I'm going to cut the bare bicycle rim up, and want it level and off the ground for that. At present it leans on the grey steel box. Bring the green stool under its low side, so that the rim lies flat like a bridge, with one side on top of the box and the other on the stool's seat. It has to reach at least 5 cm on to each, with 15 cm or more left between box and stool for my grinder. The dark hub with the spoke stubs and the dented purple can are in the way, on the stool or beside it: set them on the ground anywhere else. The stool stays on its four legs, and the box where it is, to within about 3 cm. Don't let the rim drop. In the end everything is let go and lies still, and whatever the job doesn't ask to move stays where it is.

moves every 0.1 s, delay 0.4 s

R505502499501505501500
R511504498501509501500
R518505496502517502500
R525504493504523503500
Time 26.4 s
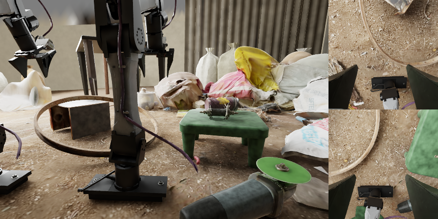C510 R494497421504590544600500492087 L368496431504587548600500491087

R527503491505526503493
R527501490506527503493
R527501490506527503493
R527502490505528503500
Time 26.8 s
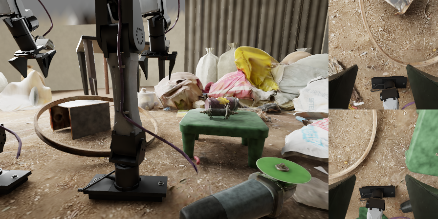C510 R497500421505590542599502484087 L368496431504587548600500491087

R527503490505528503500
R527503491505528503500
R528502491505529503494
R528501491505529502494
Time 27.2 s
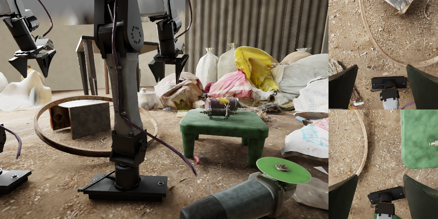C510 R506503418513590542591507458079 L368496431504587548600500491087

R528503491505529502494
R528504491505529502500
R529505491504529503500
R530505491504529503500
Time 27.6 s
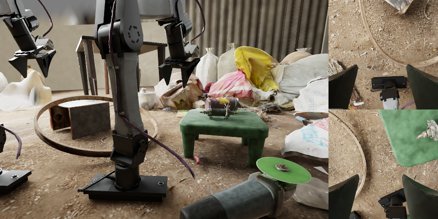C510 R514506416521590539575511435074 L368496431504587548600500491087

R531507492504529503494
R531510493503529504495
R530510493503529504494
R531510493503529503500
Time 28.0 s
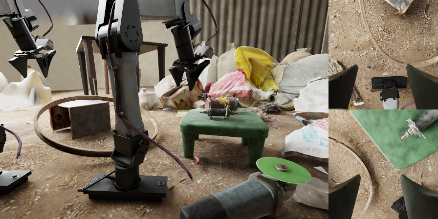C510 R522508413529589536554516417070 L368496431504587548600500491087

R531509492503529503495
R529509492503528503500
R523506494502522502500
R521503495502519500500
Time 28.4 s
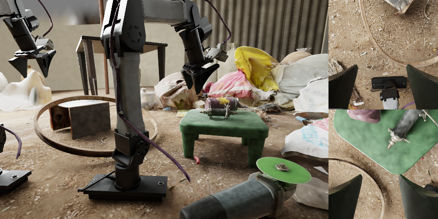C510 R531512411534590529528520406064 L368496431504587548600500491087

R520500496502517499500
R520499496502516499500
R519498497502514499500
R517495498503512498500
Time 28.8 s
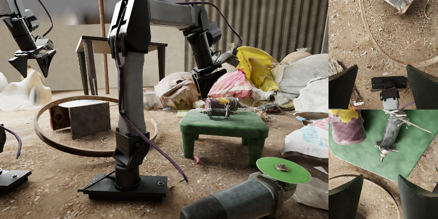C510 R537515410535591522504522402060 L368496431504587548600500491087

R517493498503511497500
R517492498503511496500
R519493499502511497500
R517492499502509496500
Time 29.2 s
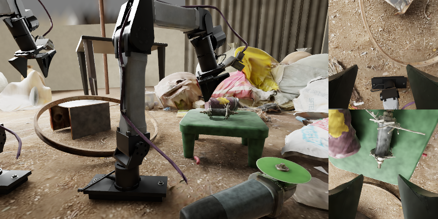C510 R540518408535592517490521403060 L368496431504587548600500491087

R514492499502507496500
R511491499502505496500
R510491499501504496500
R510491499501504496500
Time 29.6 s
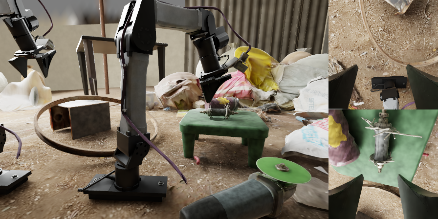C510 R542519408535592515482522404060 L368496431504587548600500491087

R510491499501503496500
R508492499501503497500
R505495500
R503498501
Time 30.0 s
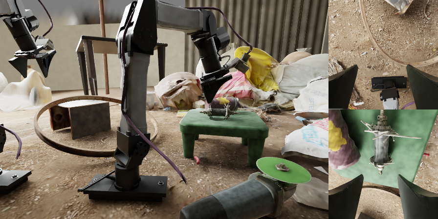C510 R543519408536592514479523405060 L368496431504587548600500491087

hold
hold
hold
hold
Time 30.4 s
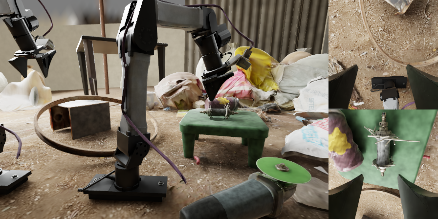C510 R545517408539591514478524406060 L368496431504587548600500491087

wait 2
R503509501
R507518502
R508531501499501501500
R505543498497501504500
R504543497496501505500
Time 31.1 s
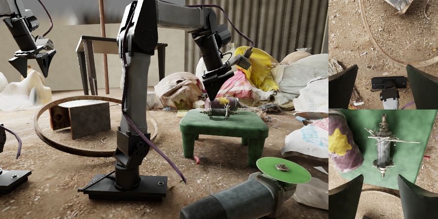C510 R546517408540591514477525406060 L368496431504587548600500491087

R502540496496501505500
R500533496497501504500
R499528496497500504500
R497521495497500504500
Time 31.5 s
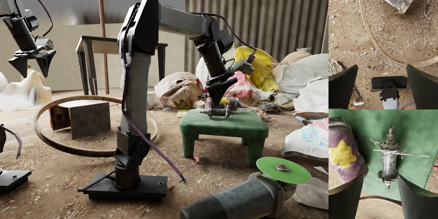C510 R551523411543589516477528407060 L368496431504587548600500491087

R495517495497500504500
R493514495497500504460
R494513495498500503460
R494512496498499503460
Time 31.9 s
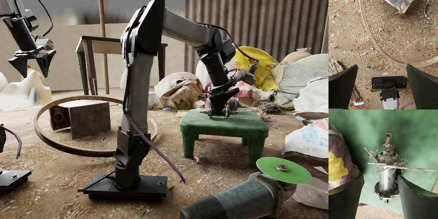C510 R553530411542589515476527407060 L368496431504587548600500491087

R493512497498499503471
R493512497498499503471
R493512497498499504471
R492500497498499504490
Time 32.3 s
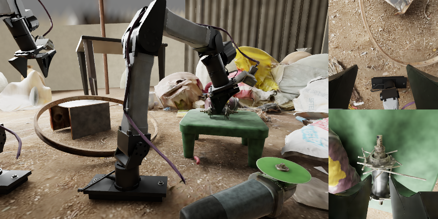C510 R553531411542590514475526407030 L368496431504587548600500491087

R491489496498499504490
R492479497499499503490
R496469501
R503469506503499497490
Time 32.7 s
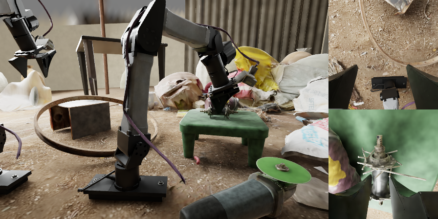C510 R553531411543589514475527407030 L368496431504587548600500491087

R507471508505499494490
R506477508505499494490
R504480506504499495490
R504480506504499495490
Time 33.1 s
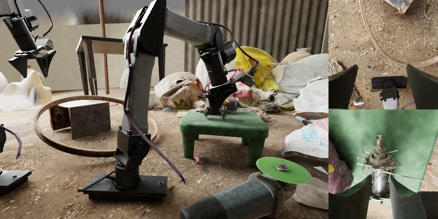C510 R549530408535593509473519405030 L368496431504587548600500491087

R504480506504499495490
R503482505503499496490
R502487503503500497490
R500492501
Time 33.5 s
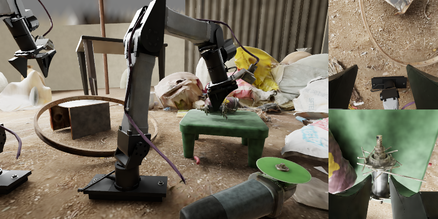C510 R550528408536593510474520406030 L368496431504587548600500491087

R499495501
R499495501
R499495500
R499495500
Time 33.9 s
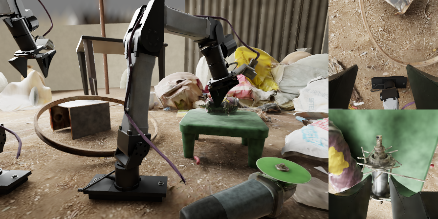C510 R551525409539591512474523406030 L368496431504587548600500491087

R499496500
R499496501
hold
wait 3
R498491507500499500490
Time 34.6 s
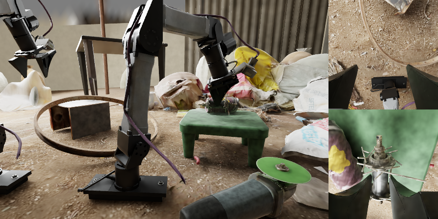C510 R551524409540591512475524406030 L368496431504587548600500491087

R495482514500498500490
R494474522500497499490
R494477527500497500490
R494485529498498501490
R495489530497499501490
R495492533497499501490
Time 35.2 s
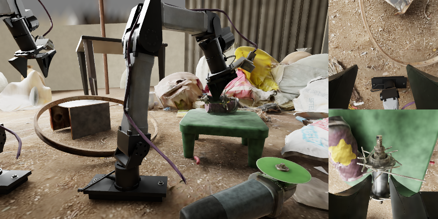C510 R549517411541590515477526406030 L368496431504587548600500491087

R495494535497499500490
R495502537497499499490
R494508538496499499490
R493516538495499500490
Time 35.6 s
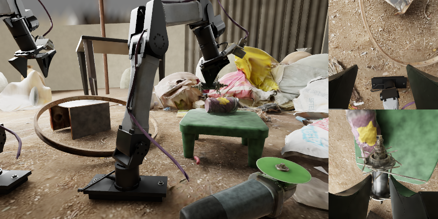C510 R545506420541589520482529406030 L368496431504587548600500491087

R493522538495500500490
R494528537496500499490
R494532535495500499490
R495536534495500499490
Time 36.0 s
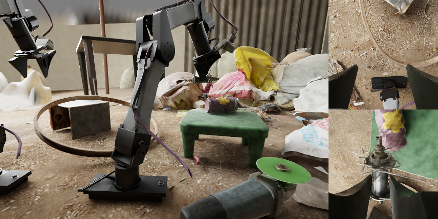C510 R540501433541588524487531406030 L368496431504587548600500491087

R494545532493500500490
R494550532492500501490
R493553529491500501490
R494554529492500500490
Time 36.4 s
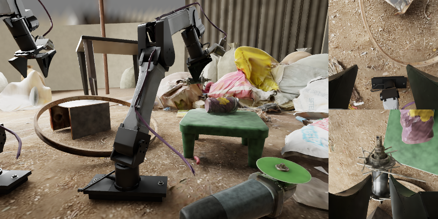C510 R536503445542586528492534406030 L368496431504587548600500491087

R494554527492500500490
R493556524491500500490
R493557524491500500490
R493560523491500499490
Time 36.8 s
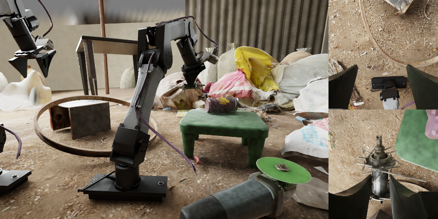C510 R532511457542585531495536407030 L368496431504587548600500491087

R493561521492500499490
R494562518492500499490
R494563516491500499490
R495564515491500499490
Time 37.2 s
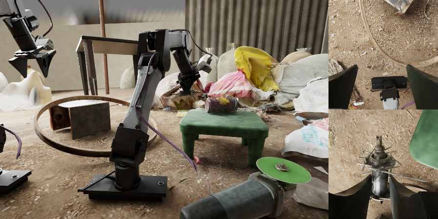C510 R528520467542585533498537407030 L368496431504587548600500491087

R494566514491499499490
R494567512491499499490
R494567511491499498490
R494567510491499498490
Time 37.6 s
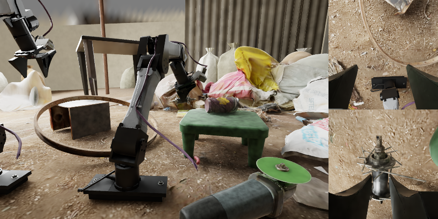C510 R526531475542584535501538407030 L368496431504587548600500491087

R494567509491499498490
R495556502491500499490
R496553499491500499490
R498549498492500498490
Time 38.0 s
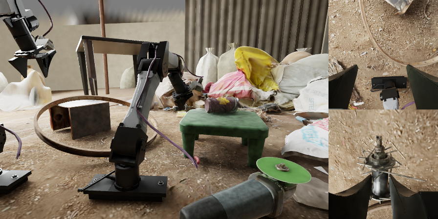C510 R523543483541583537504539408030 L368496431504587548600500491087

R498549499492500498490
R497550495490500498490
R498549493490501498490
R499545492491501498490
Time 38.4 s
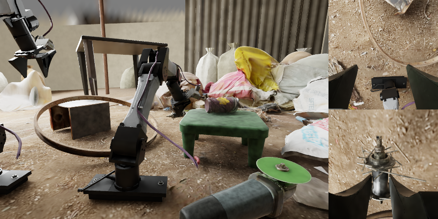C510 R521552487541583538507539408030 L368496431504587548600500491087

R500542491492501498490
R500541490492501498490
R500542489491501499490
R499542489491501499490
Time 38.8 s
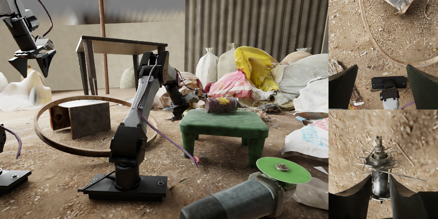C510 R521557489541583538508538408030 L368496431504587548600500491087

R499541490491501499490
R499538489491501499527
R499535489491501499527
R499533489492501499523
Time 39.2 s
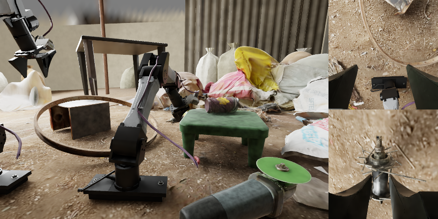C510 R521560490541583538508539408030 L368496431504587548600500491087

R499534488491501499500
R499534487491501499500
R498534487491501499500
R498530489492501500500
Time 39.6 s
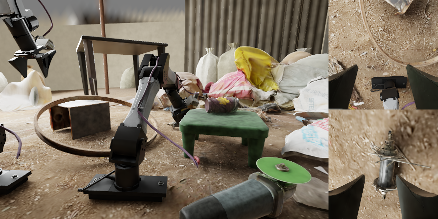C510 R521562490541583539508539408055 L368496431504587548600500491087

R499518494495500500500
R500505497
R501501498
R500501498
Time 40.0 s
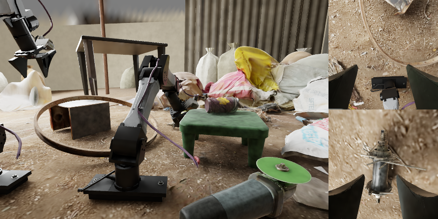C510 R520567488542584534507534406056 L368496431504587548600500491087

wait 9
R498489497
R495477494
R496455491502500499500
R498434489505499497500
R505417489511499494505
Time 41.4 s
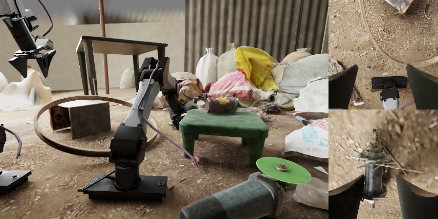C510 R520569487543585532507532406056 L368496431504587548600500491087

R507427498513499494505
R512424495513499493500
R516427490512500492505
R521422483512500492500
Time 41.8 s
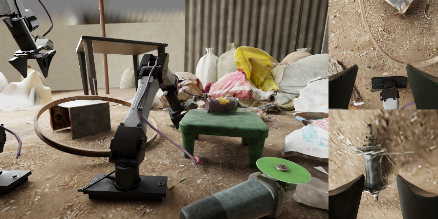C510 R519564481541587527507527404057 L368496431504587548600500491087

R525417478512501491506
R520434484511500493500
R519439482509500493500
R519446478506499494500
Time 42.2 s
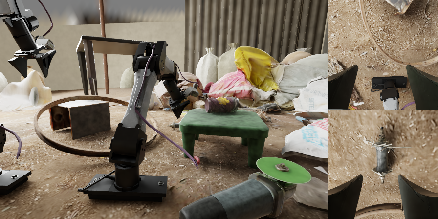C510 R520548478545583534509534406063 L368496431504587548600500491087

R522443472506499493500
R525440469507499493506
R523441468506499493506
R521449468505498495506
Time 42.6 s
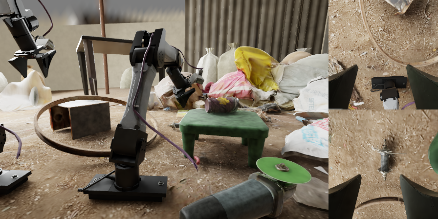C510 R526533472549578538511538408068 L368496431504587548600500491087

R520456470504498496500
R520459470503497496500
R519460470502497497500
R520461470502496497505
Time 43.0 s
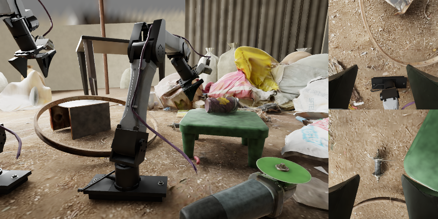C510 R534522462554576537511537408074 L368496431504587548600500491087

R521460472502496497505
R521461472502496498506
R520463474501496499500
R515467485503496498500
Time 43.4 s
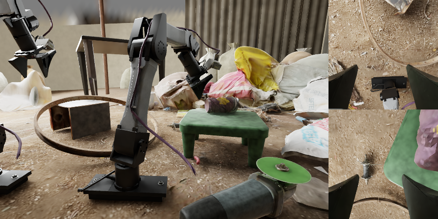C510 R541519450553579531510530405076 L368496431504587548600500491087

R514474491503496498500
R511484493501496500500
R513488492500497501500
R513490494501498501500
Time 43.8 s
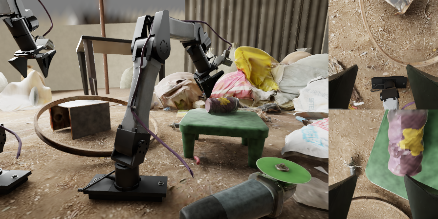C510 R548516438551583524509523403083 L368496431504587548600500491087

R511487499503498500500
R509486501503498499500
R508486501504498499500
R509487500503498499500
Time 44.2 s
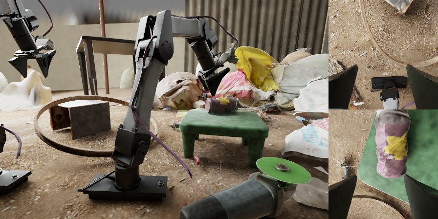C510 R551515433548585520510518402083 L368496431504587548600500491087

R509488499503498500500
R510488500503498500500
R509488501504498499500
R507486504505499498500
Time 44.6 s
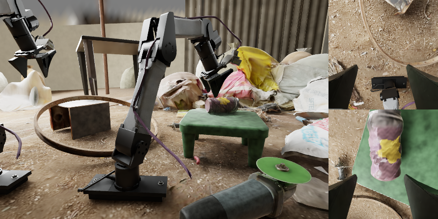C510 R552516431546587517510514401083 L368496431504587548600500491087

R505485505506499498500
R505484506506499498500
R505485507506499497500
R506485507506499497500
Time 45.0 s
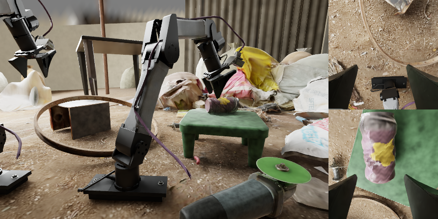C510 R554517429544589514510511401083 L368496431504587548600500491087

R505485506506499497500
R505487505506499498500
R503492504504499499500
R501494503
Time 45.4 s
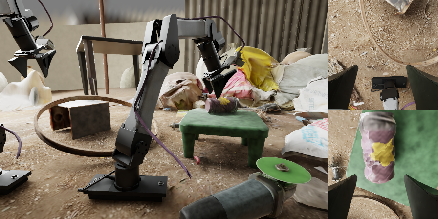C510 R554517429544589514510511401083 L368496431504587548600500491087

R500496502
hold
hold
hold
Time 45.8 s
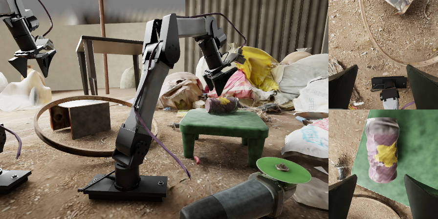C510 R555514430545588518511515402083 L368496431504587548600500491087

hold
R506508500
R512516501500498499500
R514529500498498501500
R511540497496498504500
R509540499496498504500
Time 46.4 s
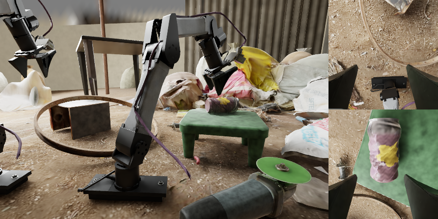C510 R555514431545587520512517402083 L368496431504587548600500491087

R506541499496498504500
R503537499496499504500
R501533498496499505500
R499525497496500504500
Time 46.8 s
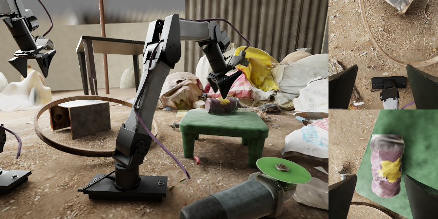C510 R562519432548585523513519403083 L368496431504587548600500491087

R498520496496500504500
R497516495497500504460
R497515496497500503460
R496515496497500503460
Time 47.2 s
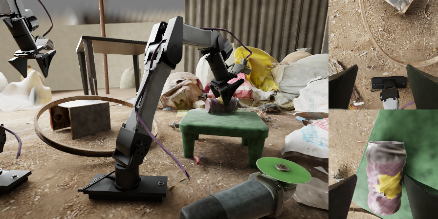C510 R564526434547585523514519403083 L368496431504587548600500491087

R496515496497500503460
R496515495497500503460
R496514496497500504460
R495503495496500504490
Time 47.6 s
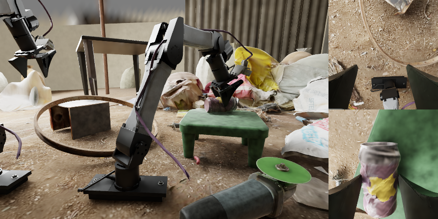C510 R564527434547585523515519403063 L368496431504587548600500491087

R494491495496500504490
R495481496497500503490
R499472500
R502473504503500497490
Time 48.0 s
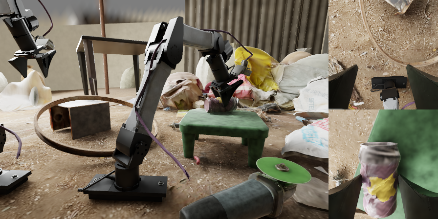C510 R564527434547585524515519403063 L368496431504587548600500491087

R504478505504500495490
R502486503503500496490
R502487503503500497490
R502487503503500497490
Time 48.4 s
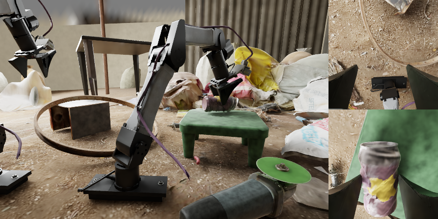C510 R562524431541589518514514402063 L368496431504587548600500491087

R501487502502500497490
R501487503502500497490
R501489502502500498490
R500493500
R499497500
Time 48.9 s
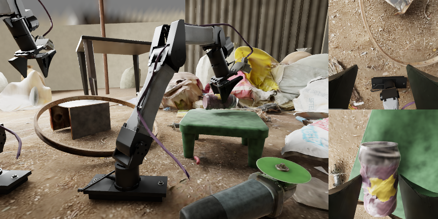C510 R562523432542589519514514402063 L368496431504587548600500491087

hold
hold
hold
hold
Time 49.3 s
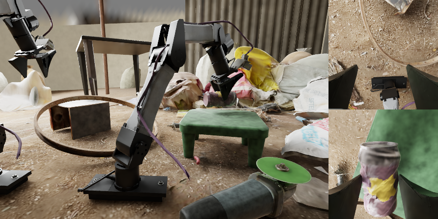C510 R563520432544587521514516402063 L368496431504587548600500491087

hold
R493501490500503500490 L510506498500502501500
R486502481500504500490 L521512496501504502500
R478502470499507501490 L530518492501505503495
R475498465500508500490 L534518488502504503495
R475498462500510499490 L533518488502503504493
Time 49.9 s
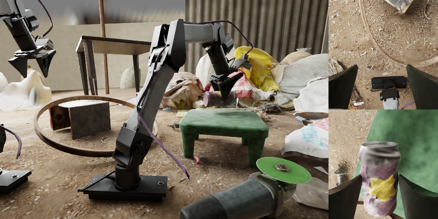C510 R563520432544587521514516402063 L368496431504587549600500491087

R476501460499510500490 L532519488501502504500
R477504460499511500490 L531521490501502504495
R478506461499511500490 L531522490502501504500
R478506461499511500490 L531521490502501504495
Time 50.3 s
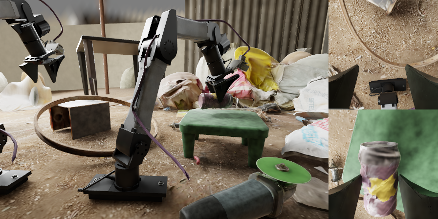C510 R555521424543588518510516402063 L379501430507587549598502482082

R478506461498511500490 L530520489502501504500
R477506461498511500490 L530520491503501505495
R476508460498511501490 L530520491503501505500
R475509459498511502490 L530520491503501505495
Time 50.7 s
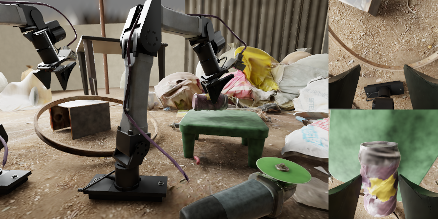C510 R546521413543589515502515401063 L392508428508586550596506474076

R476509459498510502490 L529521492503501505500
R475510460497510501490 L530524493502501505494
R475511460497510501490 L530526494501502506500
R475514461497511502490 L530527494501502506495
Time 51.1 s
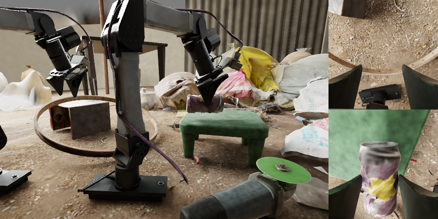C510 R538521402544589511493515401063 L405515424509586551594510467071

R476517461497511502490 L530526494502502506500
R477523464497511502490 L531526493502502506495
R478528465497511503490 L531526493502503506500
R480534468496512503490 L531527493502503506495
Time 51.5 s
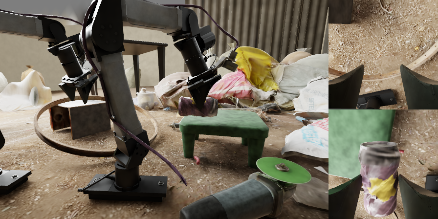C510 R530522390544590507485515402063 L417521422510585552591514461064

R482538471496512503490 L530527493503503506500
R486541477497511502490 L530526493503503506495
R489543480497511502490 L531525494503503506500
R491546483497511502490 L532524494503503505494
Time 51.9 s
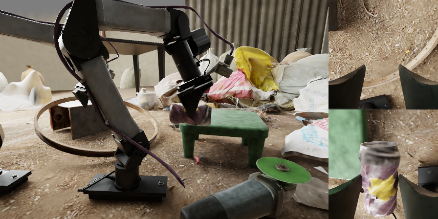C510 R522527380543590502475513404063 L429528420510584553587518455058

R492548484497511502490 L535521496504504504500
R492548484497511503490 L537517496505504503495
R491548484496511503490 L538516497505504503500
R491548485496510502490 L538517496505504503495
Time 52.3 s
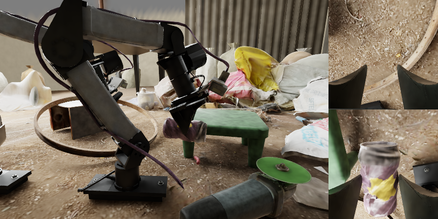C510 R518538374541591497466512407063 L440537417509585553583523449053

R492546486496509502490 L536517497505504502500
R493533487497507502490 L525511498504503502500
R493528489497506502490 L522509499504502502500
R495526490497505502490 L522508500504502501500
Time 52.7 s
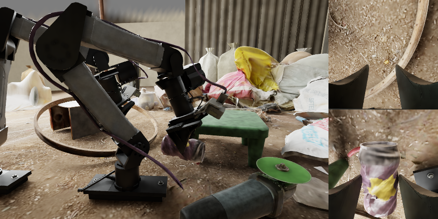C510 R516552372539592493458510410063 L453544414509584553578527444047

R494527490496504502490 L522509498504502502500
R493524490496503502490 L518509498504502502500
R492520490496503503524 L516507499504502501494
R490518489495503504524 L513505500503501501494
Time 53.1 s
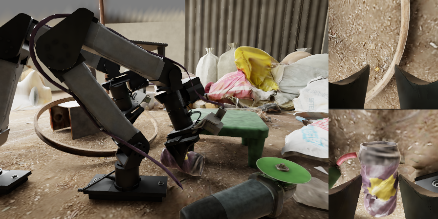C510 R515561370539592491454511412063 L461549413510584554575530441044

R490518489495503504521 L513505500503501501500
R493512491496502502500 L512505500503501501500
R494511491497502502500 L510505499503501502500
R494511491497502502500 L511505499503501502500
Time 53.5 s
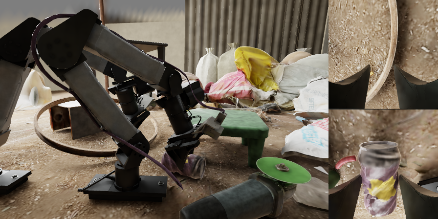C510 R516564371539592491453511413075 L466552412510583555573531439040

R496508493497501501500 L510504500503501501500
R498505496 L506504500503501502500
R499502497 L503503500503501501500
R499501499 L503502501503501501500
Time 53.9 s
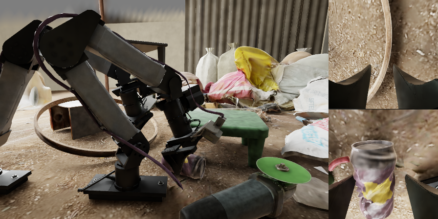C510 R514566369537592489452509413086 L470553412511583555572532438039

L502501500
L501502500
L501502500
L501502500
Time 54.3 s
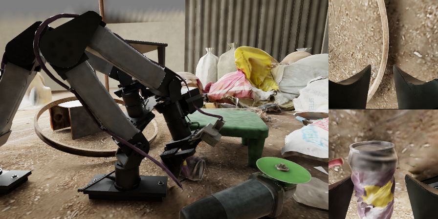C510 R514567368537592487451507413086 L471554412511583555572532438039

L501502501
L500502501
hold
hold
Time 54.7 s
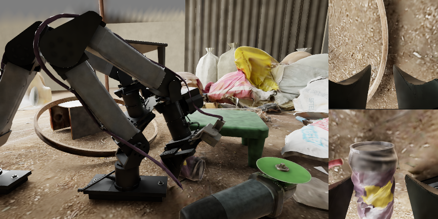C510 R514567368537592486451507413086 L471553411511582556571533438039

hold
hold
R498487501 L503508504
R495475502 L505516508
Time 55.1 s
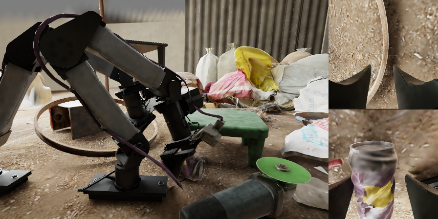C510 R514567368537592486451507413086 L471554412510581557571534438039

R503459507503499498500 L503522511
R515448513506498493500 L500524511499499502500
R516446514507497493500 L498524512
R511462511506497495500 L495518510498498502500
R514463513507496496500 L493516509498498502500
R516460514508494498500 L495516508
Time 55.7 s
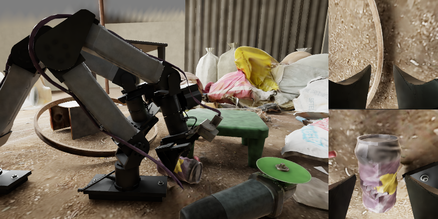C510 R511561366533593484450502413086 L475558413513580558571534438039

R520454515509493497500 L496517509
R524456517509491498500 L493519508498499503500
R525460518509490498500 L493518508498499502500
R524465518508491499500 L493515507498499502500
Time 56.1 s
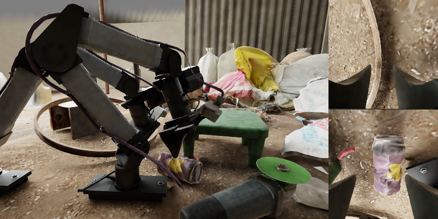C510 R514550369536592487451507413086 L476563415512580558571534438039

R526469519508490499500 L491512504498499502500
R530470521509490498500 L490510503497499503500
R526475519508491498500 L491509502497499502500
R529477521508491497500 L491508502497499502489
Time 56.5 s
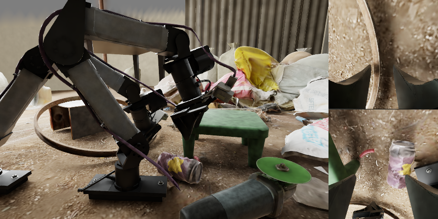C510 R522538372539592495455514412086 L477566418513580559571534439039

R534478522509492497500 L491508501497499502489
R528482519508493497500 L492508501497499502494
R528484519508493497500 L493507500497499502472
R532484521508492497500 L495506499498500501472
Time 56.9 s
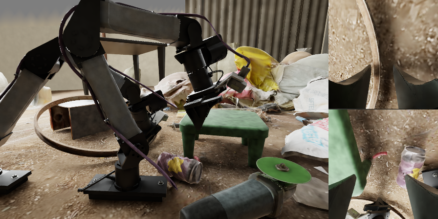C510 R530532376538592502460518410086 L477567418512580559571534439037

R541483523509492496500 L499505496498500500488
R541485524509492497500 L499505496498500500487
R540484524509492497500 L501495494496500498487
R540483524509491497500 L503484492495500496490
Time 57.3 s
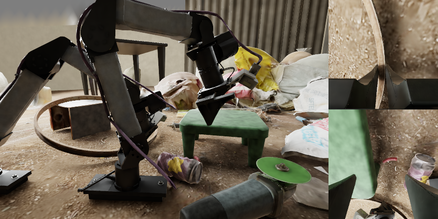C510 R539530381539592507464523409086 L475568420510580559571536440013

R541483524509491496500 L506471490493500494490
R542484524509491496500 L510458489492501490490
R539484524509492496500 L515444490493501487490
R537484522509492496500 L521430493495502483490
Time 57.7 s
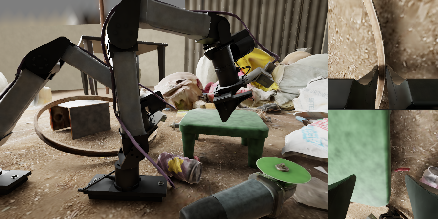C510 R552528386539591514468528409086 L475568420510580559571536440014

R525486517507493497500 L525432497498501482490
R518487513506494497500 L525435499499501481490
R521486514507494497500 L524432500499500481490
R529486517507494497500 L524423499498500479490
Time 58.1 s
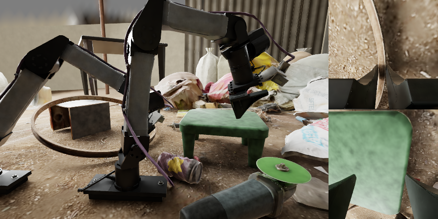C510 R564527392539590521473533410086 L472566416506586551571532437013

R522489514506494498500 L522428499499500480490
R516491512505494499500 L520432499500501481490
R519489513506494498500 L519429500499500481490
R529487516507494497500 L518420500498500479490
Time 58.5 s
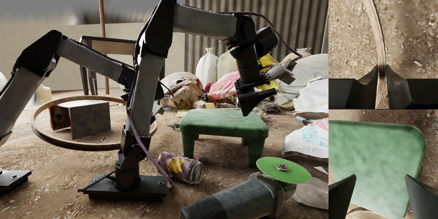C510 R571525396540588525476537410086 L473558416510588547572526436013

R522490513506494498500 L517427500499500480490
R516493511506495498500 L515432500500500481490
R522493514507494498500 L513433501500500481490
R531493517508493497500 L513429501500500481490
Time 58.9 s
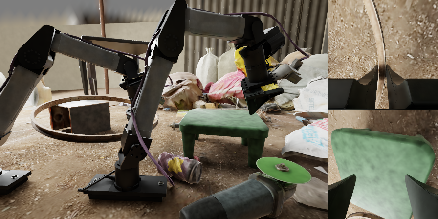C510 R578525399540587529479539410086 L475549415515589543574519435013

R526497515507493498500 L512434500501500482490
R520503513506493499500 L511442500502500483490
R519500513507493498500 L510450500503500485490
R520499513507493497500 L510451500503500485490
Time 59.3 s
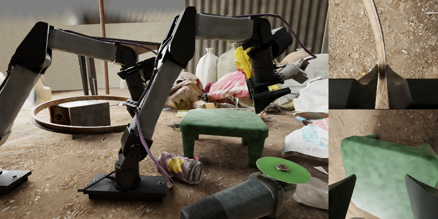C510 R585524403540586533481543411086 L476541415520590540575512435014

R517499511506494498500 L510451500503500485490
R514499510506494498500 L510451500503500485490
R511499509505495498500 L510455500503500486490
R510498507505495498500 L508464499503500489490
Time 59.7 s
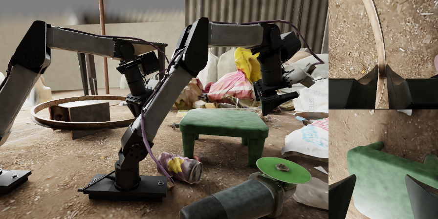C510 R592528406539584537484546412086 L476538415522590538575509435014

R510498507505495497500 L505479499502500493490
R510498507505495497500 L504493498
R510498507505495497500 L503502498
R510498507505496498500 L502504499
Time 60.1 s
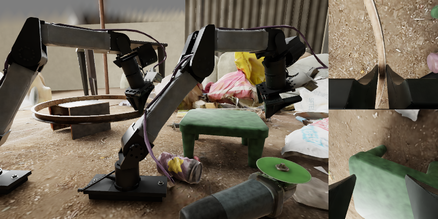C510 R596530408538584540486547413086 L477529416529587540576504436014

R508496506505496498500 L502504499
R506494504504496498500 L502504499
R505492504504496497500 L502504499
R504493504504497497500 L501504499
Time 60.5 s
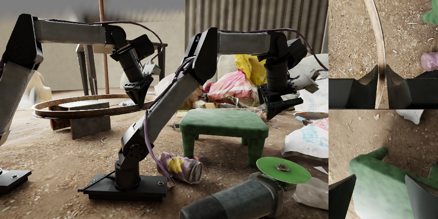C510 R597532409538583541487549413086 L477525416533585541577501436013

R503494503504497498500 L501504499
R502495503503497499500 L501504499
R501495502503497499500 L501504499
R501496502502498499500 L501504499
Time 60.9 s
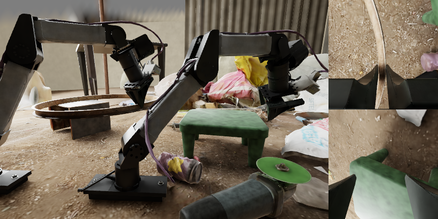C510 R599532409538582542488549414086 L478525416533585541577501436013

R501498502 L500504500
R501499501 L500504500
R502499501 L500504500
L500504500
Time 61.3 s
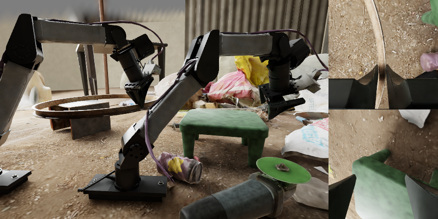C510 R599531410538581545490551415086 L478525416534585541577500436013

L500504500
L500504500
L500504500
R502512499501500502500 L500503500
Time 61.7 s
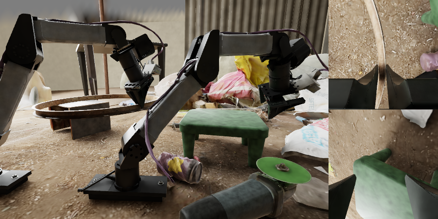C510 R599531410538580546491552415086 L478525416534585541577500436013

R503524497501500505500 L499502500
R502538495502500509500 L499502500
R500549494502500513500
R496551496503500515500
R493549499504500516500
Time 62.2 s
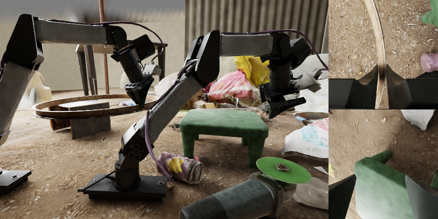C510 R600531410539580546492553416086 L478525416533585541577501436013

R485539503505499516500
R479531505505500516500
R470517507504500513500
R464508508503501511500
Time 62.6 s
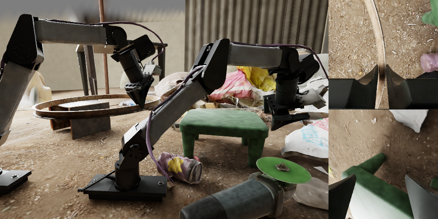C510 R602543409531582548486554417086 L478525416533585541577501436013

R461495509503501508500
R459478512503499504500
R451478516502498506500
R448477521503497506500
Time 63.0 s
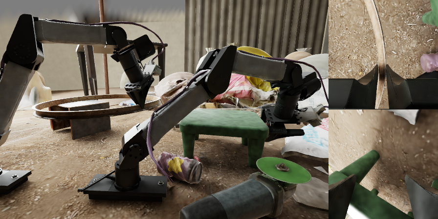C510 R598555409520584551479554419086 L478525416533585541577501436013

R445477527503495506500
R443477532502494506500
R441477535502493505500
R440475537502492504500
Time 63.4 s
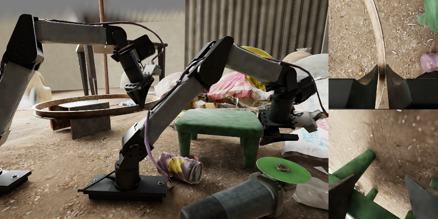C510 R593555406521585549473553419086 L478525416533585541577501436013

R438473537502492504500
R439471537502492504500
R440470535502493504500
R442468533502493503500
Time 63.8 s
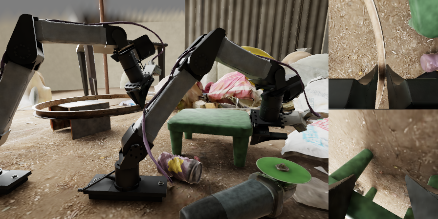C510 R584555407519588544469548418087 L478525416533585541577501436013

R442468530502494503500
R442468529502495503500
R441470529502495504500
R439473530502495505500
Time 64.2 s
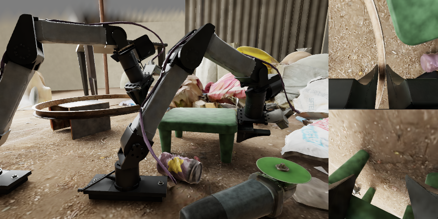C510 R573555412516590540470543415088 L478525416533585541577501436013

R442475528503495505500
R446476525504496505500
R451478521505497504500
R454479518506497504500
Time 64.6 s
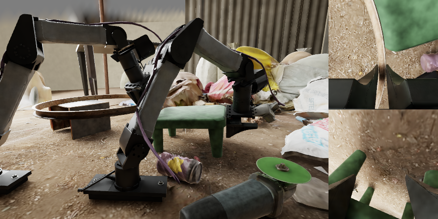C510 R564552416516592535471538412088 L478525416533585541577501436013

R456478517506497503500
R459477517507496502500
R473476512507496502500
R487476507507495503500
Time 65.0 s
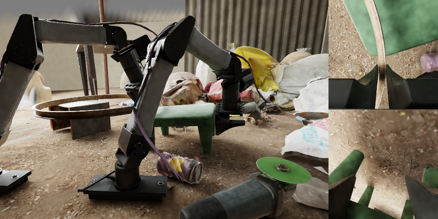C510 R555551419513594532471535411088 L478525416533585541577501436013

R501475501507495503500
R515474496508495502500
R523465487508497497500
R519465480507500496500
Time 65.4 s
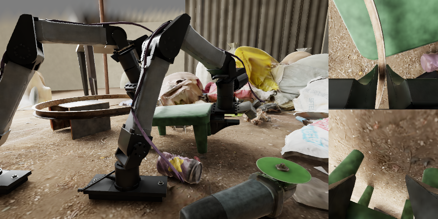C510 R551550420513594532470534411088 L478525416533585541577501436013

R510460473506503494500
R505451470507505492500
R500446474507504490500
R499446479507503489500
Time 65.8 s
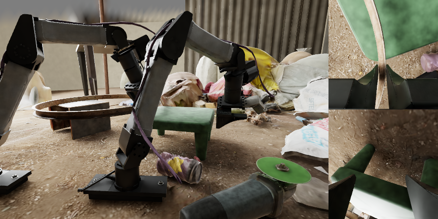C510 R557542417512592537470539413087 L478525416533585541577501436013

R497462489505501492500
R495478495502500496500
R494487499
R494488499
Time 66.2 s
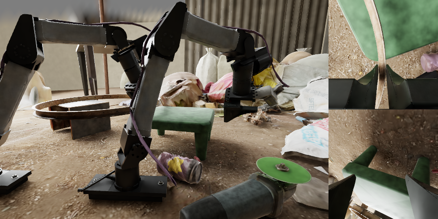C510 R561532408519589541467545417087 L478525416533585541577501436013

R495489500
R494490499
R495490500
R496491500
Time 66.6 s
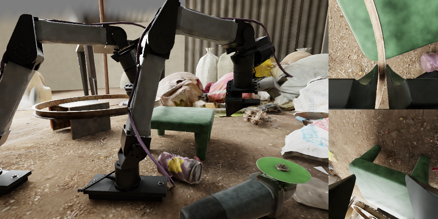C510 R561527406522588543467548419087 L478525416533585541577501436013

R497495500
hold
hold
hold
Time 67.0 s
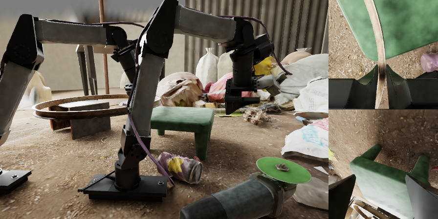C510 R560526406523587543468549419087 L478525416533585541577501436013

L509501496501500501490
L518502493501499502490
L528502489502498502490
L535497485504498499490
L536493483504498498490
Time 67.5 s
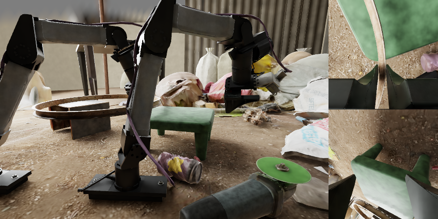C510 R560525405524587544469550419087 L478526416533585541577501436013

L533492484505498499490
L522495494505498498490
L510499502506498497490
L498502508505498498490
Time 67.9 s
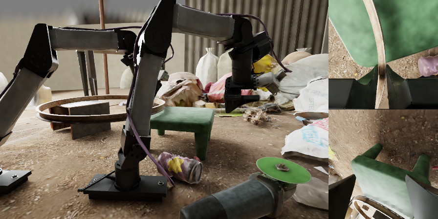C510 R560525405524587544469550419087 L486530413528587540577505436013

L493503509504498498490
L492500507503498499490
L492500507502498501490
L493500506502498502527
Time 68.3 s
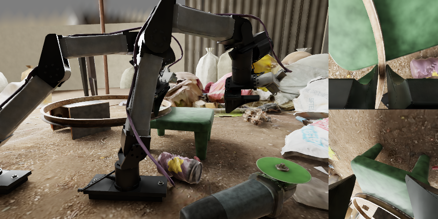C510 R560525405524587544469550419087 L492532410528587541577506436014

L493499505502498502527
L493498506502498502521
L492497508503498502500
L490486503504498502500
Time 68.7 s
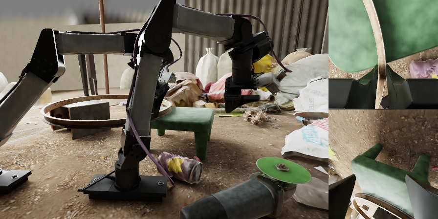C510 R560525405524587544469550419087 L492532410530585542577504436016

L487477499503498502500
L478463494504498500519
L473452492505497497519
L470454490505497498522
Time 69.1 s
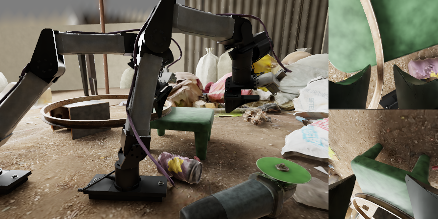C510 R560525405524587544469550419087 L492533410531586541576503436039

L472459490505497498512
L481476496504497499507
L486491501504497502500
L490497504504496503500
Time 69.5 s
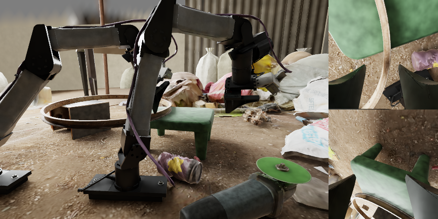C510 R560525405524587544469549419087 L486525407529587540576504435061

L491497504504496502500
L493496504504496502500
L493496504504496502500
L494495504504497501500
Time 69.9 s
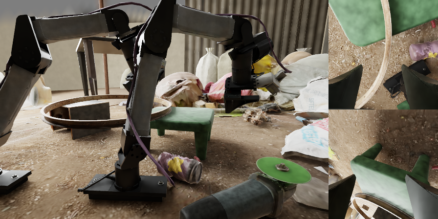C510 R560525405524587544469549419087 L482518404532586540576502435069

L498495504503498499500
L498495502
L499496501
L499497500
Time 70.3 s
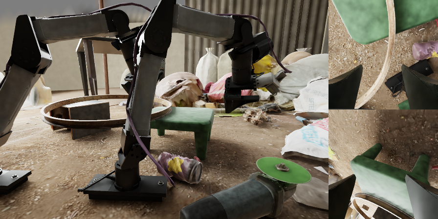C510 R560525405524587544469549419087 L480518404529586542577505436069

hold
hold
hold
hold
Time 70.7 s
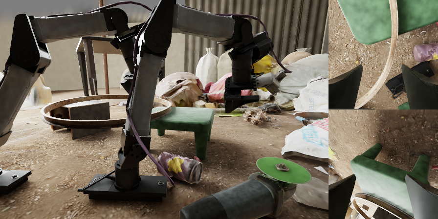C510 R560525405524587544469549419087 L480517405528585544578506438069

hold
hold
hold
hold
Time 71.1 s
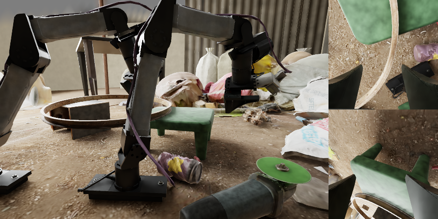C510 R560525405524587544469549419087 L480517405528585544578506438069

hold
hold
hold
hold
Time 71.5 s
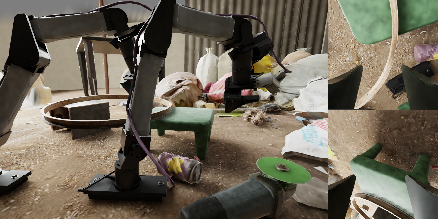C510 R560525405524587544469549419087 L480517405528585544578506438069

hold
hold
hold
hold
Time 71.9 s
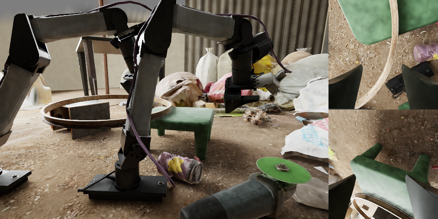C510 R560525405524587544469549419087 L480517405528585544578506438069

done
